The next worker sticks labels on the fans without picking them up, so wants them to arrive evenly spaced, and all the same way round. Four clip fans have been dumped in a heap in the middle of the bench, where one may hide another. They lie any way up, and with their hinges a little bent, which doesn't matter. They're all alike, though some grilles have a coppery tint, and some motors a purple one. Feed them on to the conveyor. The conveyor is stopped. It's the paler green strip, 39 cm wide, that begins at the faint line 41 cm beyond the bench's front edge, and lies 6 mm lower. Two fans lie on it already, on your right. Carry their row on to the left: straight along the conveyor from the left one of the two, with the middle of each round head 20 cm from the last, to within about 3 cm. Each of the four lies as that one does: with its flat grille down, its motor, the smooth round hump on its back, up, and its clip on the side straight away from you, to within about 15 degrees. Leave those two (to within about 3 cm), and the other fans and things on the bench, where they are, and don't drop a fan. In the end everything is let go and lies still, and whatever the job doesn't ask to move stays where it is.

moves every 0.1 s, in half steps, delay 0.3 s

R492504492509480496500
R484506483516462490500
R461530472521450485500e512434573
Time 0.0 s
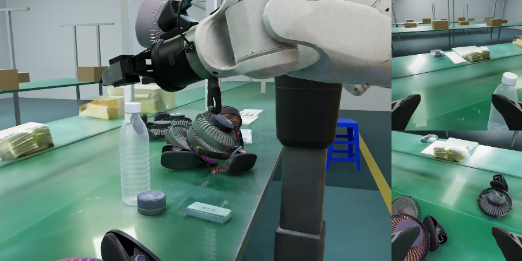C511 R536510598418558496495499600083e633512554 L474511407426526562565500576083e597504391

R443552463525442482500e501428586
R440566452526438478500
R443564453526440480500
R451560454524438480500
R459558456524434478500e435410596
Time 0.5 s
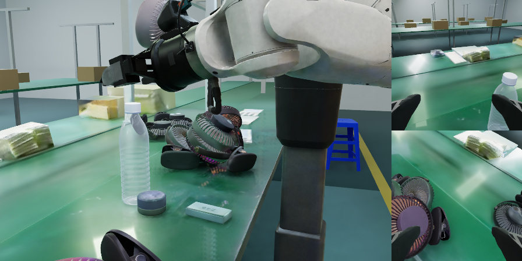C511 R525518590433570475450482585083e630499570 L474511407426526562565500576083e597504391

R472550459523432476500e425404588
R487548458521432475500
R500538463520432477500
R509532465520432477500
R516526470520434479500
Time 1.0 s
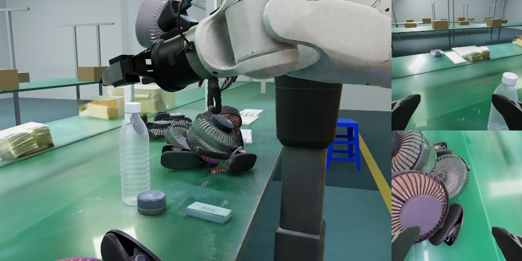C511 R515531579466586462409481537083e614480591 L474511407426526562565500576083e597504391

R521522475518434480500
R519518484515446482500
R512514489513458487500
R507510494507478494500
R504504499502494498500
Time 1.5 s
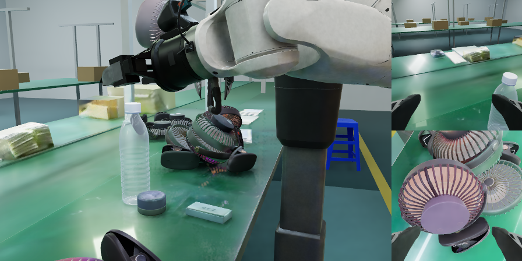C511 R518536571503595468403496478083e595465600 L474511407426526562565500576083e597504391

hold
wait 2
R512520487
R522536477496498501500
R518548482
R505550497
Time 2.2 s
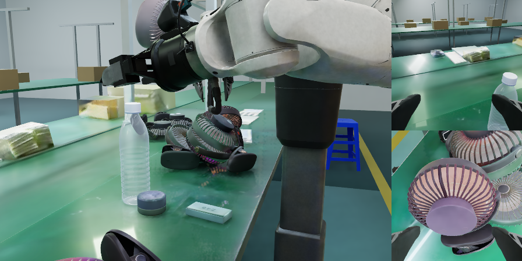C511 R519538570508596472405499468083e590462600 L474511407426526562565500576083e597504391

R501542504
R500532508
R499516506
R500506502
hold
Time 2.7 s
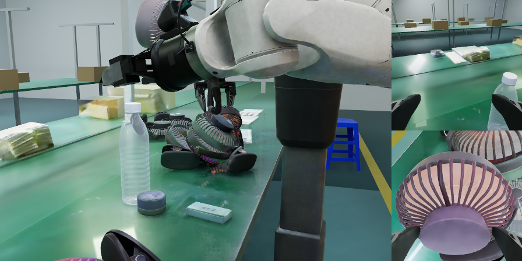C511 R521549568508595470405498468083e590463600 L474511407426526562565500576083e597504391

hold
R500500500502498500472
R500500500502498500472
R500500500500500500480
R500500500500500500480
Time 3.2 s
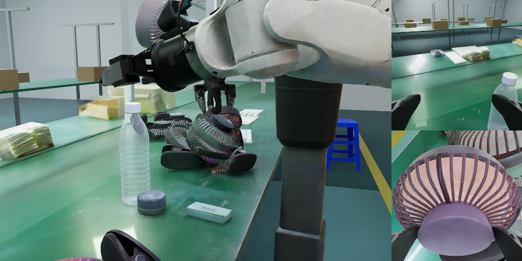C511 R521550569509595470406498467076e589463600 L474511407426526562565500576083e597504391

R500500500500500500480
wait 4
R493486508503498503490
R487472515506494507490
R459470528511490514490
R436474535515488519490
R410490547519486522490
R393502554522484526490
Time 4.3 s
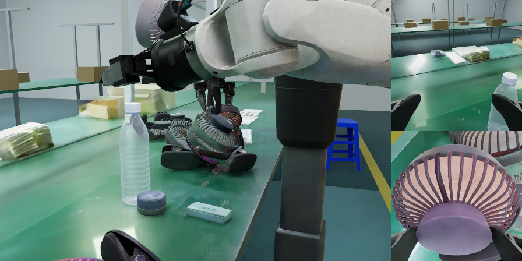C511 R519547572507597475407497463076e587462600 L474511407426526562565500576083e597504391

R387516554524482525490
R388524549526482523490
R387530543527478521490
R386532540527476521490
R386536531529472520490
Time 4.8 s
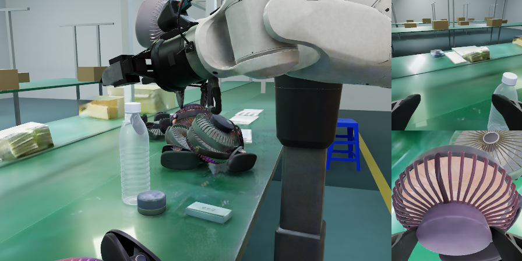C511 R493549584488599494416486448076e573458599 L474511407426526562565500576083e597504391

R387540527531472518490
R394544521532470515490
R402546520530470516490e412508456
R425544512525476513490e427504459
R446538516523480509490
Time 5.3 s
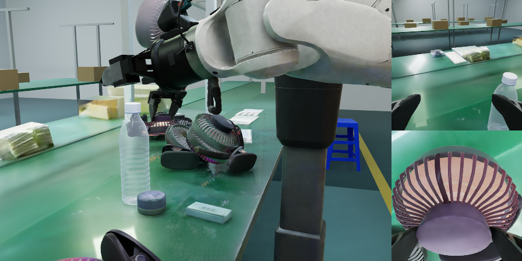C511 R464559592469594515435491425076e553458593 L474511407426526562565500576083e597504391

R464532512514486507490
R475528508510490506490
R485522505507494505490e472498477
R491518504505496503490e472492477
R497508505
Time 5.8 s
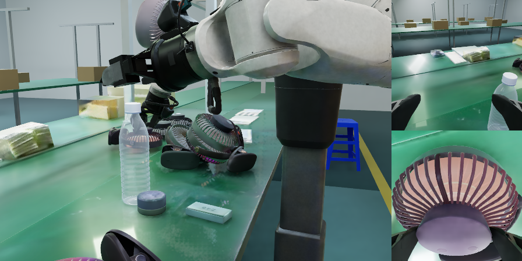C511 R451569594458588523449499414076e539461586 L474511407426526562565500576083e597504391

R503506503
R505504503
R505504503
R505504503
R505504503
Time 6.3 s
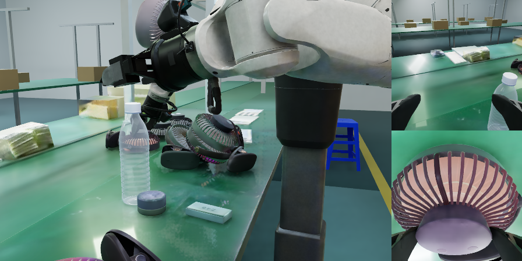C511 R449570594456586524451499413076e536461583 L474511407426526562565500576083e596503390

R505504503
R505504503
R505504503
R505504503
R505504503
R505504503
R505504503
R505504503500500500514 L508498527487518499500
R505504503500500500506 L516498552476534495500
R505504503500500500505 L520502590469544490500
Re487488487 L521508614468548485500
R508480498e494468489 L523510630472550484500
R511454495 L524514628474550485500
R525434494483512506500 L528518629479550488500
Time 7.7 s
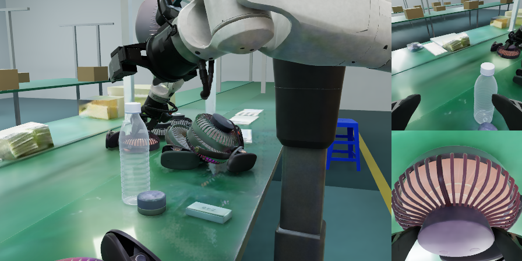C511 R450571594456587524451499413081e537459584 L478512424449544574584508553083e587497380

R541426493463522510500 L532518626481550490500
R562432503450528513500 L535518623487552495500
R575442504442530517500 L537520623490552500500
R587452514439534513500 L540524616493552504500
R591458515441534509500 L545524611493552508500
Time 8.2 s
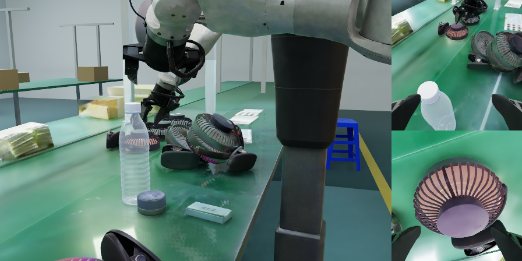C511 R460557594455588511441479422081e552453590 L485516456489562578599505509083e559485367

R589454515443536509500 L546526607493552514500
R591456515444538506500 L549528602494554520500
R589452513446540504500 L555532599495554524500
R587448512447540503500 L558534596496554528500
R580440509450540507500 L563536591495556534500
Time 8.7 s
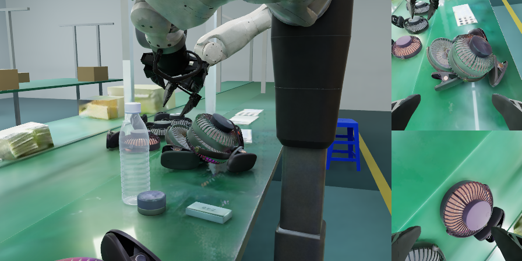C511 R485548598448584482424445465081e588463598 L496522486519567572591515462083e521467372

R577434514453540508500 L563536589496556538500
R569446515462530506500 L563536582492554539500
R560458513472522504500 L560538579490552539500e434454654
R530474508486512503500 L546536561490540529500
R504488501497504503500 L532534544490530521500
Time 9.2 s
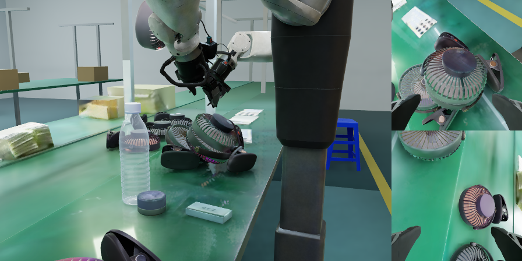C511 R509537602440573467420441515081e617491588 L512532509528579555553535423083e494451399

R493494495 L513520524494514511500
R493494497 L504506507
R493494497
R493494497
R493496497
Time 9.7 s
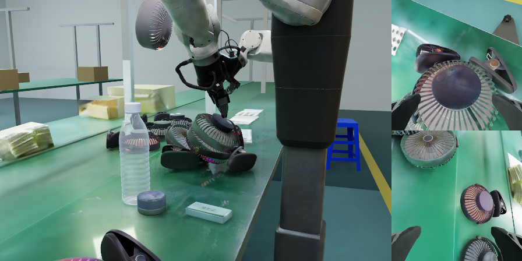C511 R514534603438571466422442522081e621494583 L520538519526586544528536411083e485446422

R496498499
hold
hold
hold
hold
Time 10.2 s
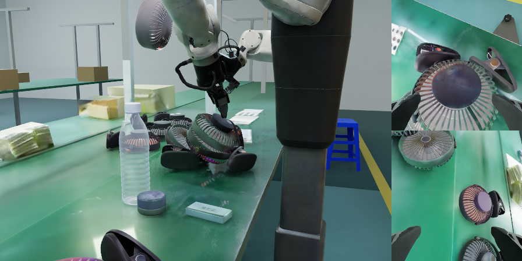C511 R513534602437570466422441522081e621494584 L520538519526586544528536411083e485447424

L500524510504502499500
L502548518508502498500
L510554518
L517548521
L516534519e497498550
L513526513e502486545
L503512505
L500504500
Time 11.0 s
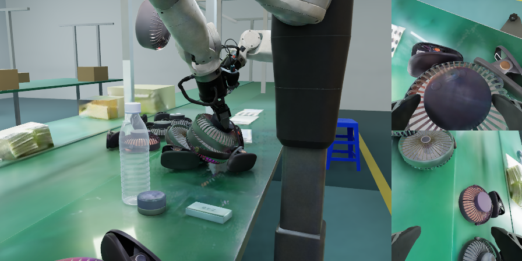C511 R513534602437570466422441523081e621494584 L523549525527584547528539413083e483452430

hold
hold
L500500498500500500473
L500500498500500500473
L500500500500500500480
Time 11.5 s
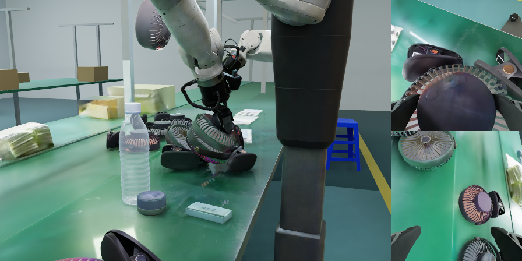C511 R513534602437570466422441523081e621494584 L523550525527584546528539412083e483451434

L500500500500500500480
L500500500500500500480
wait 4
L498482498502494498490
L497462495503488495490
L484442491510480488490
L470432486512474481490
L438428477515464474490e525488390
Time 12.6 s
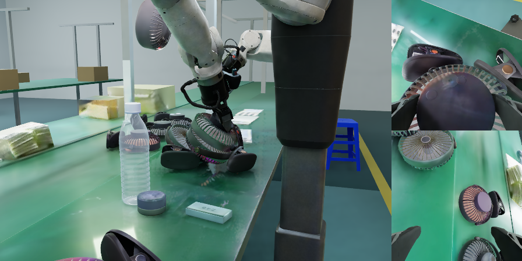C511 R513534602437570466422441523081e621494584 L522547524526584548533539414077e484450428

L418426471518458469490e537498379
L402436462517454467490
L399446461515456466490
L390456457511456467490
L385462454512456469490
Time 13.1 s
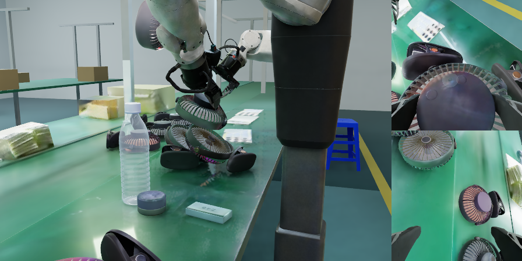C511 R513534602437570466422441523081e621494584 L506530518526569567568536436077e490450405

L382474448508456472490
L382482446504458472490
L380490440503458477490
L379498437502456479490
L383508432498458482490
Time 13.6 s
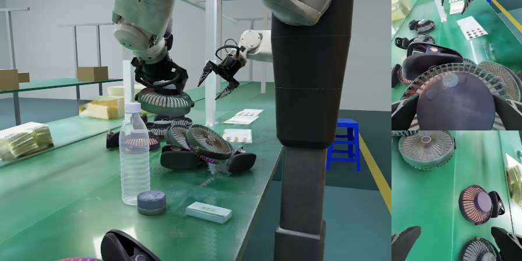C511 R513534602437570466422441523081e621494584 L478522505515558580594515471077e500455387

L386516431497460484490
L387526427495460489490
L391532426496460491490
L395542423494460493490
L397550422493462495490
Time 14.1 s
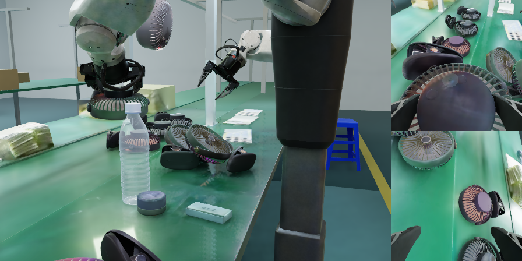C511 R513534602437570466422441523081e621494584 L449525488494558581600500508077e504459382

L401558424494462499490
L406562427494464501490
L415574429494466501490
L417580428495466503490
L428592436497468503490
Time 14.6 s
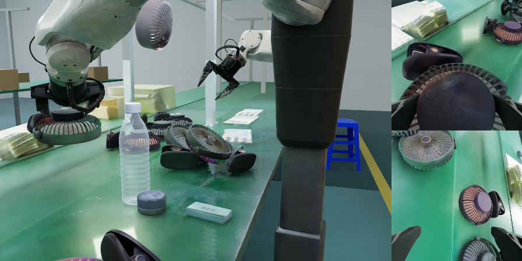C511 R513534602437570466422441523081e621494584 L423539468469563571591498541077e502462384

L436598442498470500490e459522548
L459586462500478498490e460518550
L471568472498484500490
L484548485500490500490
L492536493
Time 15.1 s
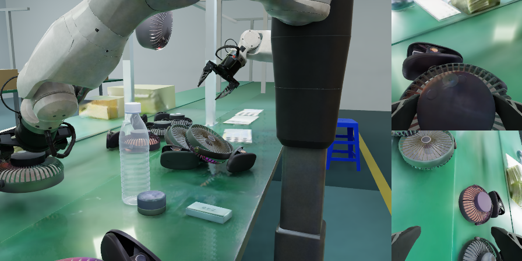C511 R513534602437570466422441523081e621494584 L407561454451565559577500564077e495468392

L496524501e482500531
L498518500
L498508502
hold
hold
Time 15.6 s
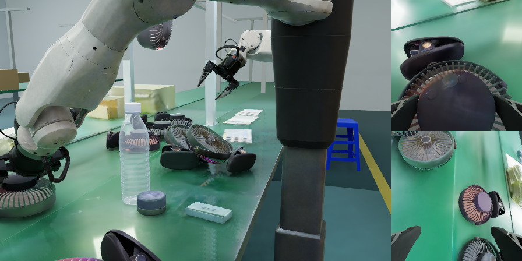C511 R513534602437570466422441523081e621494584 L404570452449565556574500567077e490471398

hold
R502500479488504484500 L500500500500500500514
R504498460474506467500 L500500500500500500507
R499510431467504454500 L500500500500500500505
R495526413466506448500 Le488486521
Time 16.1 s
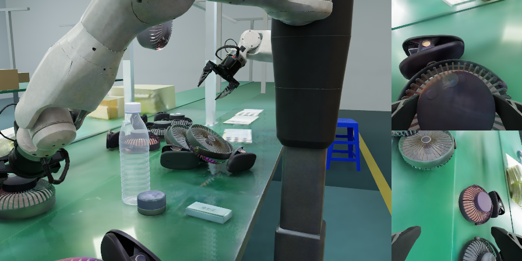C511 R513533601440571464420446527081e619491586 L404570452449565556574500567077e489470400

R497536402467508444500 L508484492e494466510
R499538402467510444500e424412544 L515464482
R503538403467518444500 L532448470507502505500
R508542408469524441500 L548440467512508510500
R511540412469528445500 L568440456520512514500
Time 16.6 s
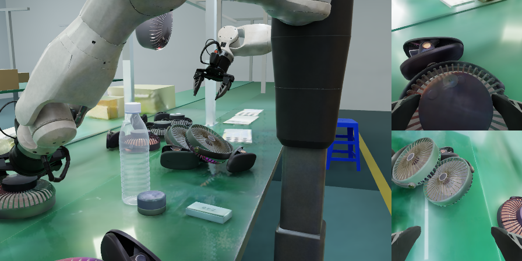C511 R511537579469577443410496543081e606476596 L405567450448564556574501567081e491467397

R514538417470534447500 L580436456527514519500e574486418
R519538420468536450500 L592446451524514517500e588500417
R520538422469534454500 L591450455518516518500
R514542435476524466500 L576456455509514514500
R513528464491508486500 L549474479503508505500
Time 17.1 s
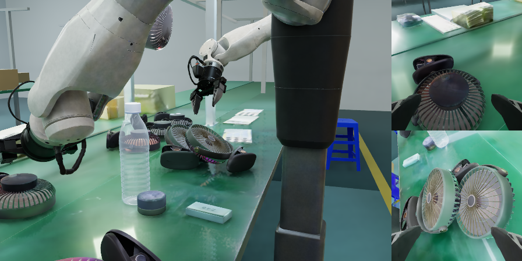C511 R512545557485567427436549559081e589463600 L422551439448546571581502558081e506462380

R508526470494504489500 L538476506505510505500e517480494
R501514477494504493500 L535474492501508506500e479428515
R504508491 L553474464488510501500
L573470457480516500500
L569468462484514500500
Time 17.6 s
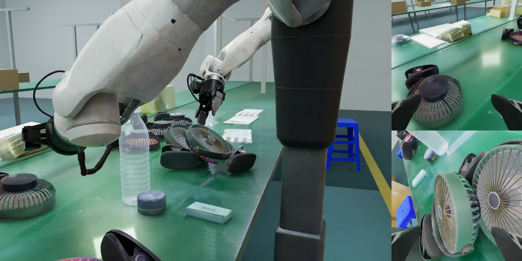C511 R514553546487560421454566559081e582462601 L436544433452540578587508549081e522460371

L562474466491508498500
L534484478
L510494490e514492497
L501498494e511502494
L501498494
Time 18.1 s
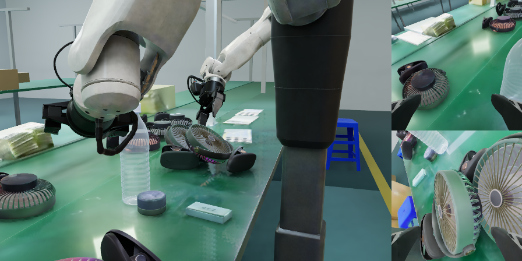C511 R514553546487561422454566559081e581463601 L450537425461549578592514538081e520440377

L503498493
L503498493
hold
hold
hold
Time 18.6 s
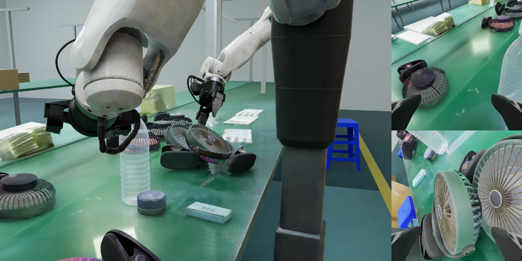C511 R514552546486561422454566559081e582463601 L451537425460549578591513539081e521439376

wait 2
R500516484501500506500
R501532469505500511500
R504536460
R499530459
R497524468
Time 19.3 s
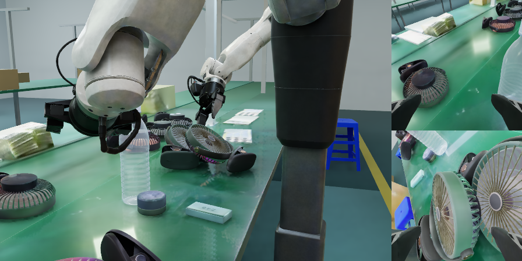C511 R513556543483561423451563560081e580463601 L451537424460548578591513539081e521439376

R499518476e460492496
R499510488e472490496
R504506499
R502504502
hold
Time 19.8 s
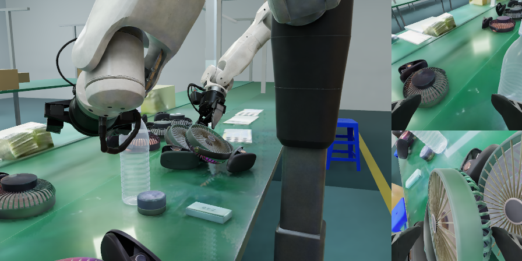C511 R512560536483561423450563560081e574463600 L451537424460548578591513539081e521439376

R500502502500500500460
R500502502500500500460
R502502502500500498460
R502502500500500498473
R502500500500500500473
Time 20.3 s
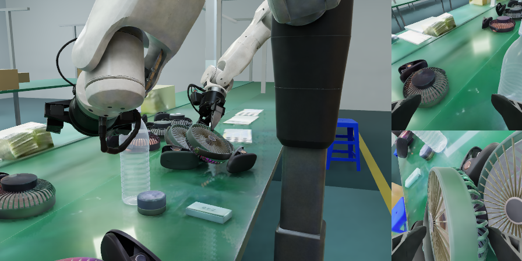C511 R512561536483561423450563560052e573463600 L451537424460548578591513539081e521439376

R500500500500500500473
hold
hold
hold
hold
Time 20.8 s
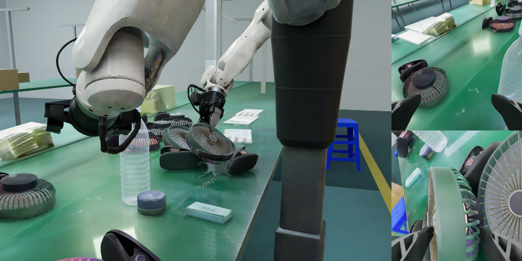C511 R513561536483561422451563560052e573463600 L451537424460548578591513539081e521439376

R503484497503494503490
R509466496506488507490
R515450482515474513490
R520444469522464518490 Le512508489
R518442451528450523490 L518486515499518504500e516502490
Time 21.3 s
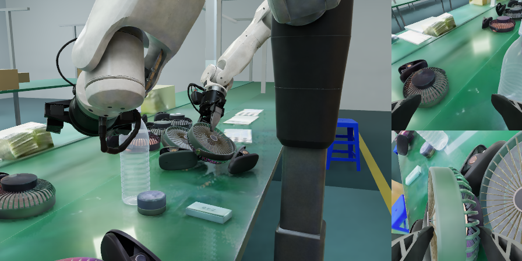C511 R514559536486563424447560560051e574461600 L451537424460548578591513539081e522439376

R517446439530438524490 L537470529497534507500
R508440433529432530490 L550456548494546510500
R497436433526430533490 L562452568494552510500
R489430433520432535490 L569452581496552509500e523490495
R485424434518432537490e451442464 L571454581496552509500e526498488
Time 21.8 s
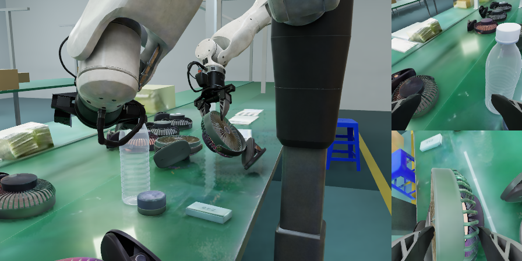C511 R519546526504580440414534539050e571450597 L458532430476549584597517518081e524438376

R479420435517434539490e461444462 L568448583498550511500
R477416433515436540490 L567446581498550511500
R473414434513438540490 L569446579499550513500
R471414433513438542490 L566446578501552514500e501518487
R468416429513442542490 L563450570501550514500e494532483
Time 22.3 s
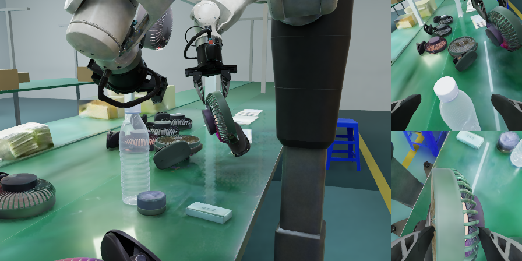C511 R515528510507591459401501485050e558435587 L476519451512551585593525472081e526435377

R468418427513444540490 L554450566503546516500
R469434435511458532490 L542472552503538514500
R474448440510470525490 L533490538501532512500
R486472466505484513490 L516500519499518506500
R493486485501494506490e493502497 L503500505e495514497
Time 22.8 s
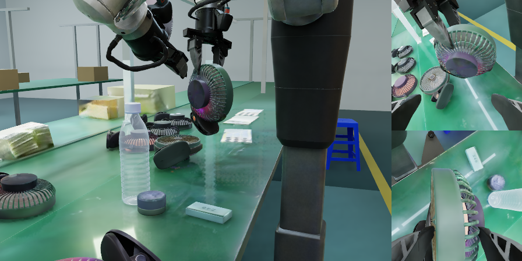C511 R508510493493595471424476439050e553422575 L491507468540553575569537437081e524437376

R495494497e495508505 L498502498e502514491
R497494497 L496500499
R498496498 L495500497
R498496498 L495500497
R498496498 L496500499
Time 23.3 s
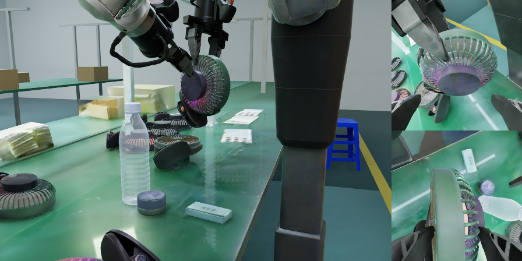C511 R507507489490596473430474433050e550419570 L494507471545554571562538432081e520439377

hold
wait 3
L513514512506498499500
L526528523512496497500
L542530540507498496500
L546524551
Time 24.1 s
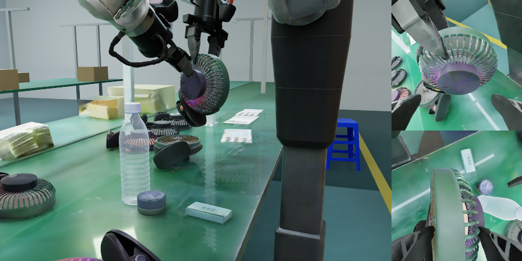C511 R507506489490596473430474433050e550419570 L493508471543554572563540433081e520440377

L534526544e477516507
L519532531e472518510
L507528523
L506522517
L504512509
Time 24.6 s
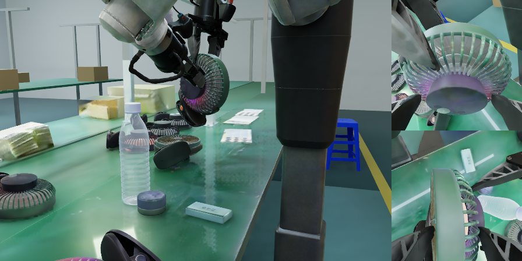C511 R507506489490596473430474433050e550419570 L501516481543551575564541435081e517444377

L503504503
hold
hold
L500500500502500500474
L500500500502500500474
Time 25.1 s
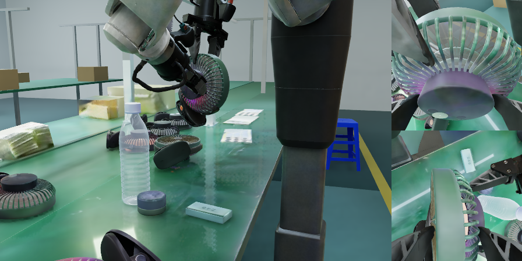C511 R507506489490596473430474433050e550419570 L501519483543551574564541435081e513445379

L500500500500500500480
L500500500500500500480
L500500500500500500480
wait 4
R500500500500500500532
R500500500500500500532
R500502500500500500526
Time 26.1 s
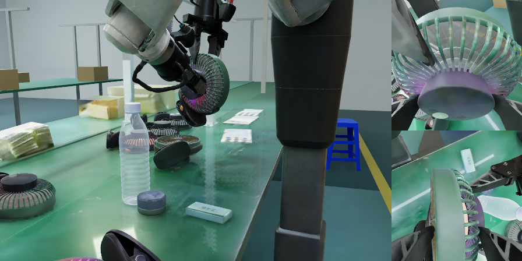C511 R507506489490596473430474433050e550419570 L501519483543551575564541435077e513445379

R502502500500500500507
hold
hold
hold
hold
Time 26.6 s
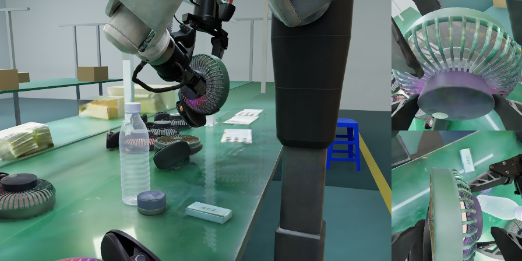C511 R506506489489596473430473433080e552419572 L501519483543551575564541435077e513445379

hold
R504476507
R505450515
R502430538 L473506500495502505490
R503424559 L445512500490506512490
R500456592498508500500 L413518505481516525490
R497488617500514500500 L398520510473526535490
R502516629503516495500 L390520520469532544490
R501522627503516495500 L391522524470532548490e449478593
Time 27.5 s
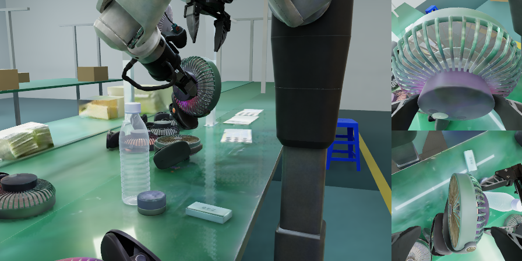C511 R508492501489596473429473434080e563421579 L492521483543560568556541428077e507441387

R499528627503518495500 L392526528472530551490e458494581
R497530626503520495500 L390532529475526553490
R495534624501522496500 L392542530477516552490
R493536625500522498500 L392552528479510552490
R491538625498524498500 L398562522479502552490
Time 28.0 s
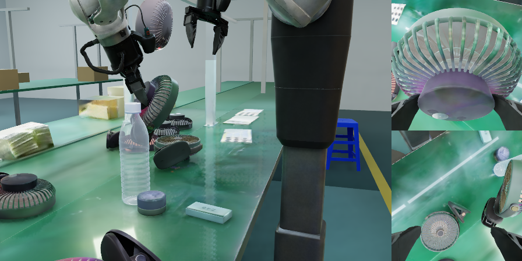C511 R508498535489597478420478445080e580436593 L465528489525590537515534407077e495434410

R488538623494526501500 L400568522481494551490
R486540624489528505500 L408576518480486547490e472538570
R486544622485528505500 L411582514479480544490e472552576
R484546622481530506500e533552503 L421584511480478539490
R482546621477532507500 L424584509478476540490
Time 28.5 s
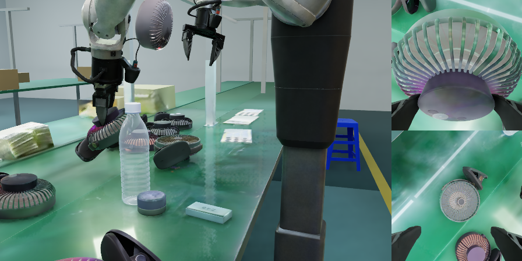C511 R505507566482596478410475464080e591452598 L438545495480596517504518402077e489438430

R480542621475534510500 L439572503480480531490
R481540619475532508500 L453560502485484524490
R489536601482524504500 L462544496488488519490
R494528585490518500500 L475534497489492515490
R498516548494510499500 L481522496490496512490e509524541
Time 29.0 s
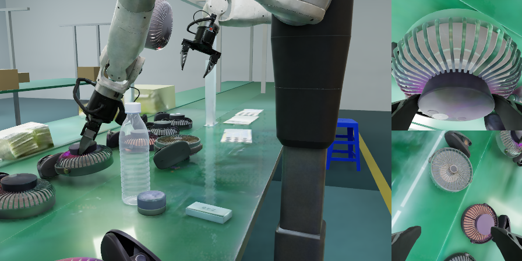C511 R499517596467588465407463494080e597462599 L423564498451587495518505402077e485453450

R502510520 L487518495494498510490e510516537
R502504502 L489508496497498507490
L493500495
L495500495
L495500495
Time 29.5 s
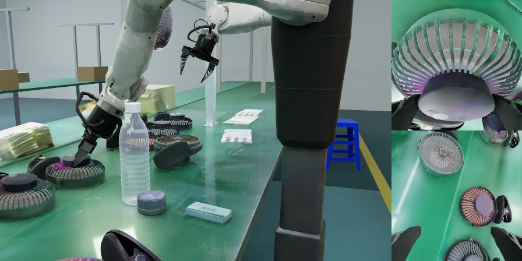C511 R498520606464586463407463504080e595460600 L420570498445583488522501402077e486460459

L495500495
L495500495
L495500497
L495500497
L497500495
L499502496
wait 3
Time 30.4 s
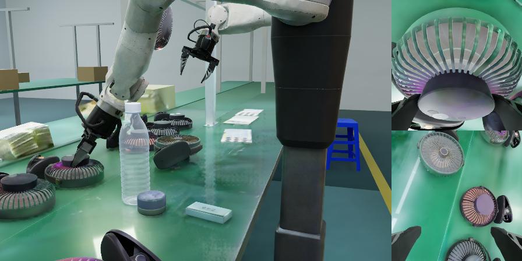C511 R499520606464586463407463504080e596462599 L419570498444582488522501402077e486460460

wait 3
R513522483502502502500 L499500496498500500514
R525544466503504503500 L499500496498500500506
R524564443503516514500 L499502496498500500505
R517574437509526521500
R513578419510534526500 L509478502e508472510
R516578415514538526500 L517456504e512450510
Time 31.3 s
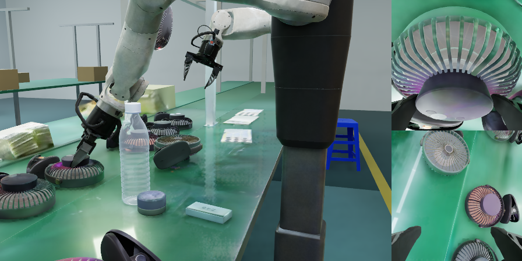C511 R503530602460586470409460508080e604474595 L419571498444582488522500402081e486459460

R521578407516536525500 L522438499520496489500
R520574403518534527500 L530436487540492475500
R520568395518526527500 L531426473552488468500
R521560391520520524500 L541426474557488463500
R519550389522514526500 L544424466557488463500
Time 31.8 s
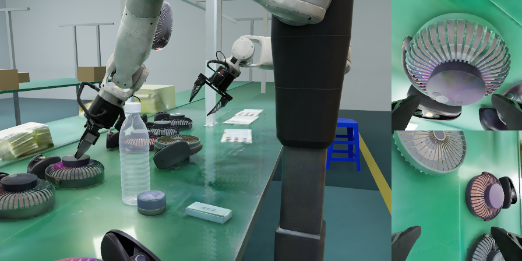C511 R506550585434575502428436529080e625501575 L423560496452588498526512404082e487450450

R517546382523508528500 L544420466557488463500
R514538378521506528500 L547416461555488463500
R512536377521504528500 L546412459554488466500
R502530397515502519500 L551410454548488465500
R498532416506502509500 L557408451542490466500e568532381
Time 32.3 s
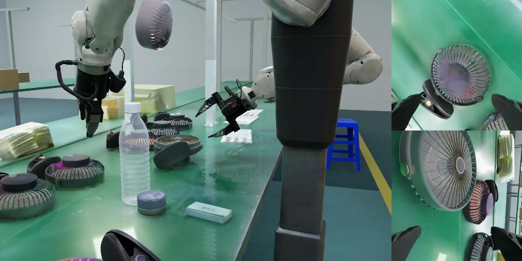C511 R510560560418551528452414518080e636507556 L434540487481589541547545424082e492441412

R495512460503502505500 L559402452535490472500e574536391
R499508486 L564402455529490475500
L567402459524494478500
L566406457520494481500
L552420466512496491500
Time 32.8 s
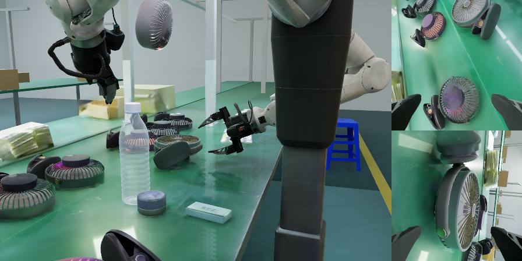C511 R510565543414540532462408512080e635514545 L449517474499572569568551448082e508448383

L541434474505500497500
L522462489
L506484499
Le502510498
hold
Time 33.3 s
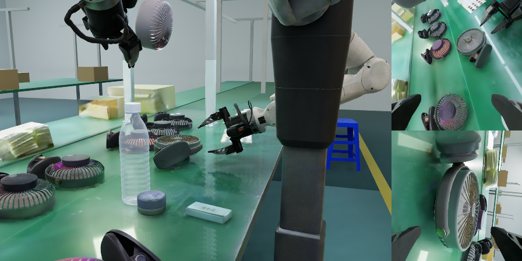C511 R509565543414540533462408512080e635514545 L460499466503565576574549455082e522459370

hold
hold
hold
hold
hold
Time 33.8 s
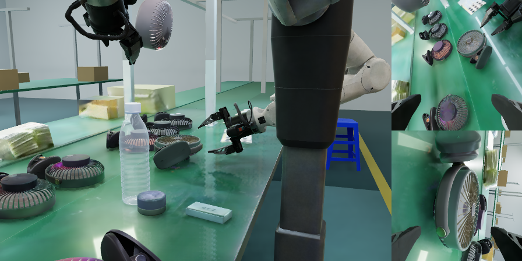C511 R509565543414540533462408512080e635514545 L460499465503565576574549455082e523461369

hold
R480508513502498500500
R459516526504496499500
R449518530
R450518523
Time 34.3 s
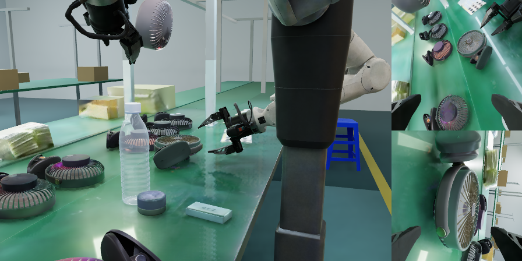C511 R508566544414540532461408512080e633515545 L460499466503565576574549455082e523461369

R460516515
R470512513
R485506505
R495502503
hold
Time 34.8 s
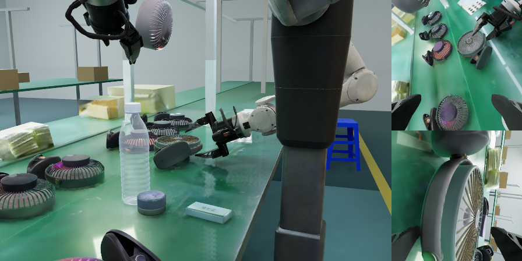C511 R498570549414540532461408510080e627522546 L460499466503565576574549455082e523461369

hold
R500500500500500500460
R500500500500500500460
R500500500500500500460
R500498500500500500473
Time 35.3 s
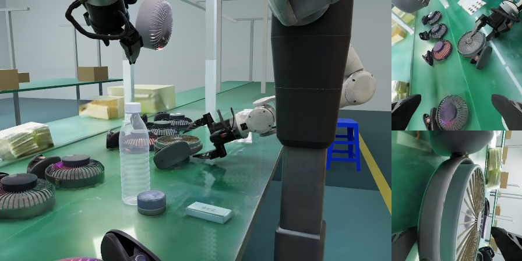C511 R497570549414540532461408510068e625523546 L460499466503565576574549455082e523461369

R500498500500500500473
R500500500500500502473
hold
hold
hold
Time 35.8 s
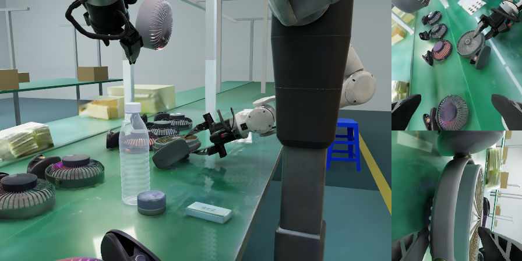C511 R497570549414540532462408510052e625522546 L460499466503565576574549455082e523461369

hold
R498480498504496501490
R496462499509494502490
R489448496525484503490
R484444493539474502490
R477446489553462497490
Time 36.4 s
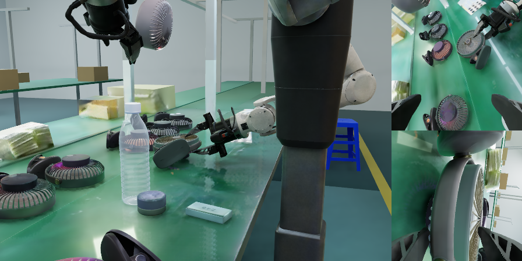C511 R497567549413538531461408506052e625521550 L460499466503565576574549455082e523461369

R472444486559454491490
R472448486561450489490
R470452484559446489490
R470458486555442488490
R474464492554442486490
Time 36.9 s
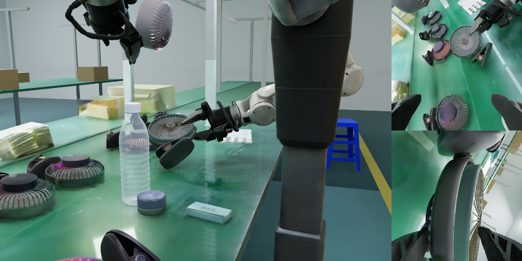C511 R492555547407533516463421451052e621513568 L460499466503565576574549455082e523461369

R476466495550438487490
R476468495546434488490
R475468497543432491490
R474468502539430493490
R473468506533432501490
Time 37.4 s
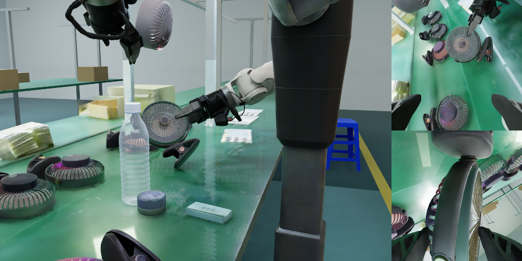C511 R486547542413545480498457410051e609497588 L460499466503565576574549455082e523461369

R473470508528436504490
R479476507520440508490 L501510524504494483500
R477474507515442511490 L504520546506488464500
R479478507516440517490 L502534563504484446500
R479476505513438524490 L500540576507482437500
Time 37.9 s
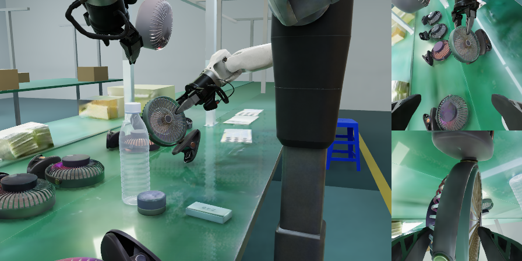C511 R483541540438556445555482419051e597491595 L461499468505564577577547457082e520458372

R480476504513436532490 L497546580506480433500
R481476506514436538490 L495546579504480434500
R482478504514438546490 L491544578504478434500
R480478504515440550490 L490544574504476434500
R482480504518446553490 L485546571504474436500
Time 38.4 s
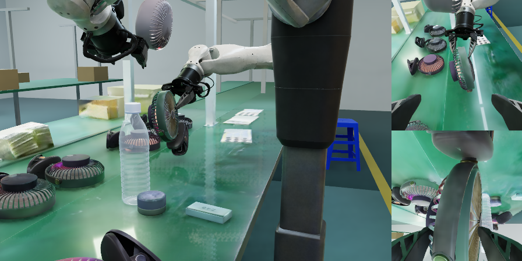C511 R481537540465555424593509464051e582498594 L462508488525550583596498472082e504448386

R478476503519450559490 L483546569502472436500
R476476501523454558490 L482548567501472440500
R469472499527460558490e464476504 L484546565502474444500
R462470496526468543490e461466507 L492540555501480457500
R462470494525476529490 L498534548502486471500
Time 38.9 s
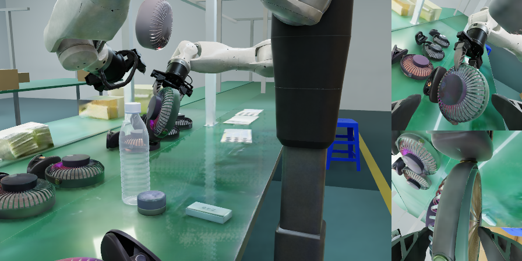C511 R477532541478556420581557517051e568500591 L459518507528529592582443493082e490455402

R474480493514488515490 L500516527501492485500
R491490498503496505490 L500508508e495494515
L496498501e498488511
hold
hold
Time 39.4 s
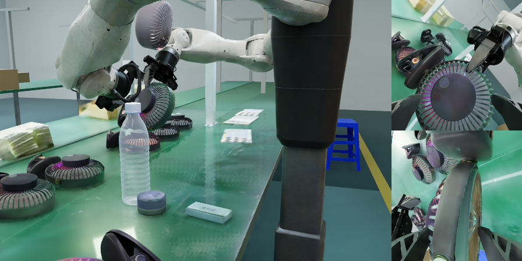C511 R470528540478563426561569540051e561497591 L459525517523522595566425501082e486462409

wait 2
R490490500486502501490
R482484504474504502490
R479486507472506502490
R479486509474506502490e492496500
R489490505486502501490e494490501
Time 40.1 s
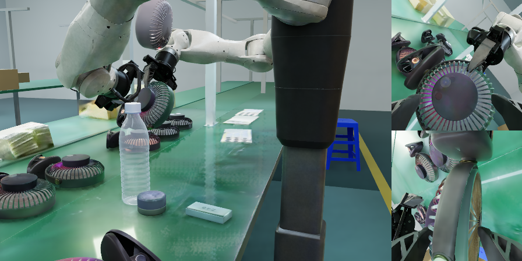C511 R469526540477556420560573533051e560497591 L459525517523522595567426501082e485460410

R497500505
hold
hold
hold
L511510522500502502500
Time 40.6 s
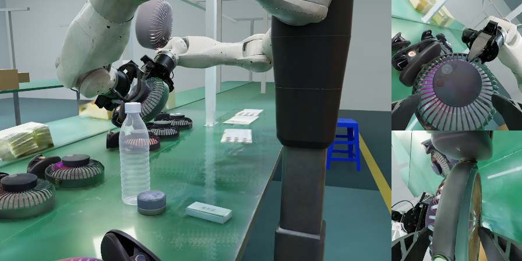C511 R466524541475547415560576524051e559497590 L459525517523522595567426501082e485460411

L522518544498502502500
L522518554
L514508554e487492552
L503504542e489486552
L498500529
L495500513
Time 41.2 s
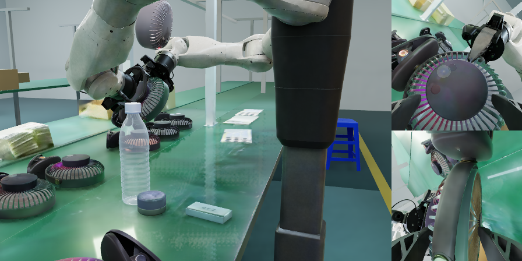C511 R466524541475547415560576524051e559497590 L462527527524523594567426501082e483461416

L499502506
hold
hold
hold
hold
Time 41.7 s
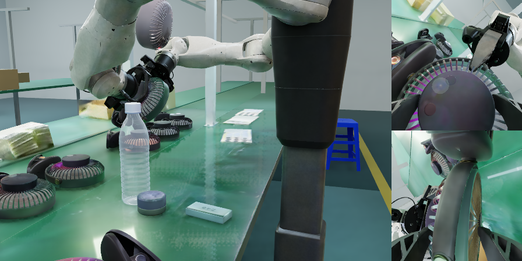C511 R466524541475547415560576524051e559497590 L462527531524523594568426501082e482460422

L500500500500500500474
L500500500500500500474
L500500500500500500480
L500500500500500500479
L500500500500500500479
hold
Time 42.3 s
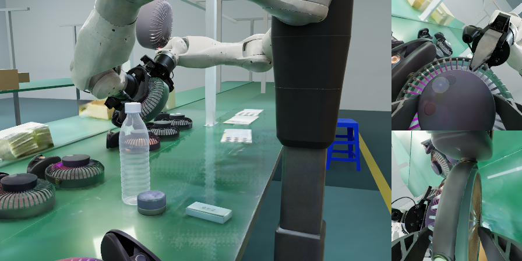C511 R466524541475547415560576524051e559497590 L462527531524523594568426501077e482460422

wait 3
R500500500500500498531
R500500500500500498531
R500502500500500500525
R502506502500500500507
R502504502
hold
hold
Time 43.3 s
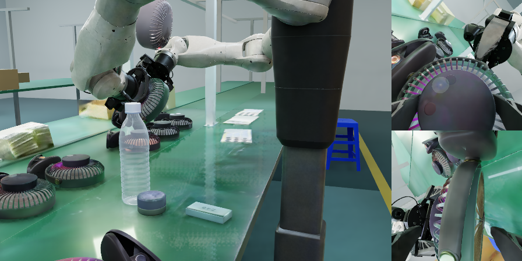C511 R466523541475546415560577524080e559496591 L462528531524523594568426501077e482460422

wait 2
R507488521
R512476544
R519468578503508497500 L476510501491496504490
R525466595507512494500 L452520504482494510490e498476537
R533494612512522487500 L445548520467494526490e498466566
R536518615515530484500e559460528 L452574533453496537490
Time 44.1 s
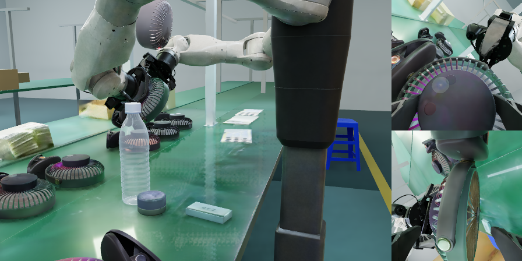C511 R469520549475547415561576523080e563493593 L460528531523526594568427503077e482459425

R545542613516534480500e569462524 L450582544453500547490
R550550606516532478500 L439582546458506552490
R555554601512532479500 L436584545465506553490
R559554600509532477500 L438590542467504552490
R563556599509530477500 L454584531474504541490
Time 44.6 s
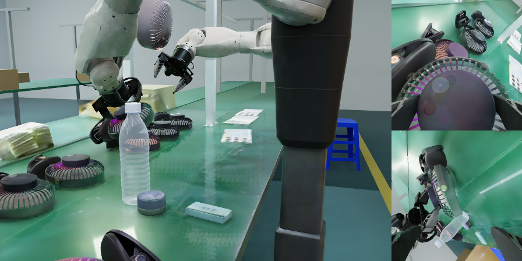C511 R479525578463561430576563514080e576485598 L446546540506562578588460525077e483455443

R562552597510528479500 L468572521482504529490
R551542583507520484500 L475558508488500519490
R540532569504512491500 L485544505493500514490
R520518536502506498500 L490532500496500509490
R508508510 L494526499497500505490e511514522
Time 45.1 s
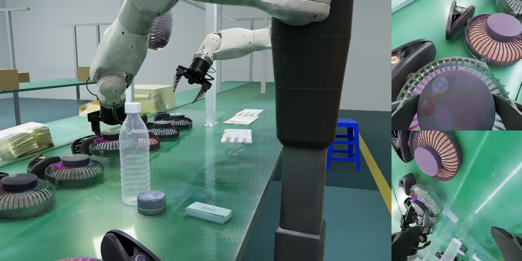C511 R493537602459573445587548499080e586480600 L437565547486576564596495527077e486464461

L495516497e508506519
L497508497
L497504497
L497504497
L497504497
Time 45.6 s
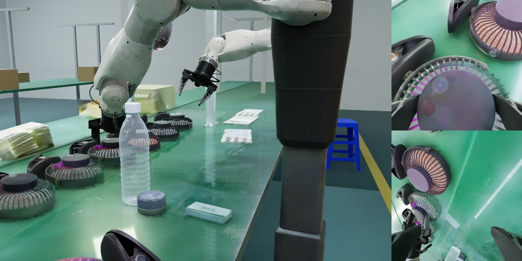C511 R496539607458574447588547496080e587480600 L436570548484576563597499526077e488468465

L497504497
L497502497
hold
hold
L500502498498500500514
L500500500500500500506
L500500500500500500505
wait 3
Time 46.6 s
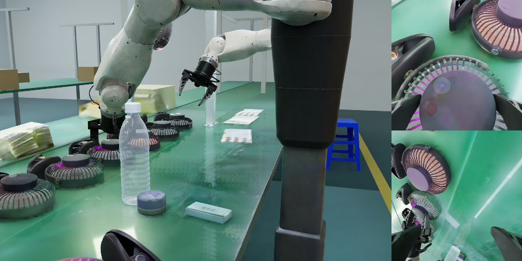C511 R496539607458574447588548497080e587480600 L435571547483577562596500526081e488467465

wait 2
L503484493
L505468487
L507448474502502500500
L513440464504506499500
L516432453
L521432448
L516442453498498500500
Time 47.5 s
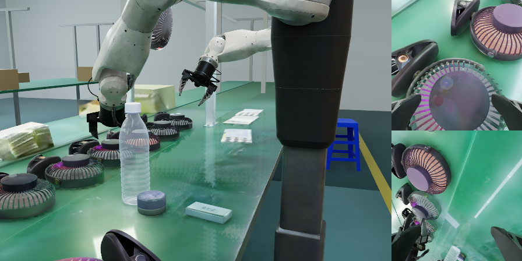C511 R496539607458574447588548497080e587480600 L436561542484576563597500525082e487457461

L514454462496494499500
L512478481
L505494495
L506504499
L504502499
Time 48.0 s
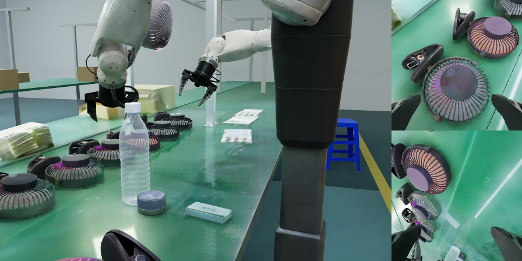C511 R496539607458574447588548497080e587480600 L438547533483576562596500527082e488442453

hold
hold
hold
hold
hold
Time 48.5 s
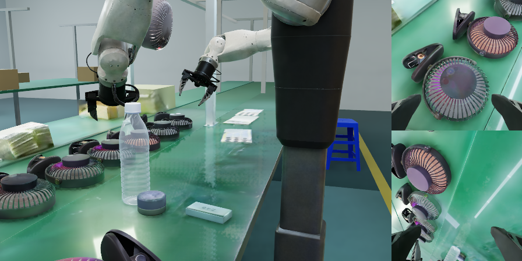C511 R496539607458574447588548497080e587480600 L439548532483577562596500527082e489441453

hold
hold
hold
hold
hold
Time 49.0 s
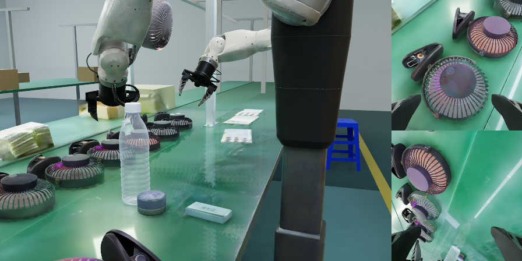C511 R496539607458574447588548497080e587480600 L439548532483577562596500527082e489441453

hold
hold
hold
hold
hold
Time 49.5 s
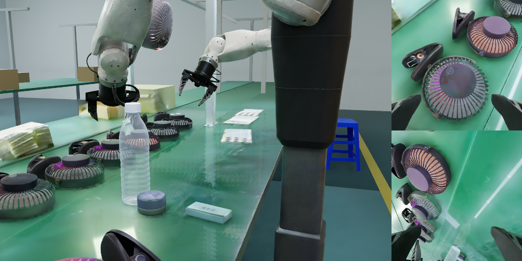C511 R496539607458574447588548497080e587480600 L439548532483577562596500527082e489441453

done
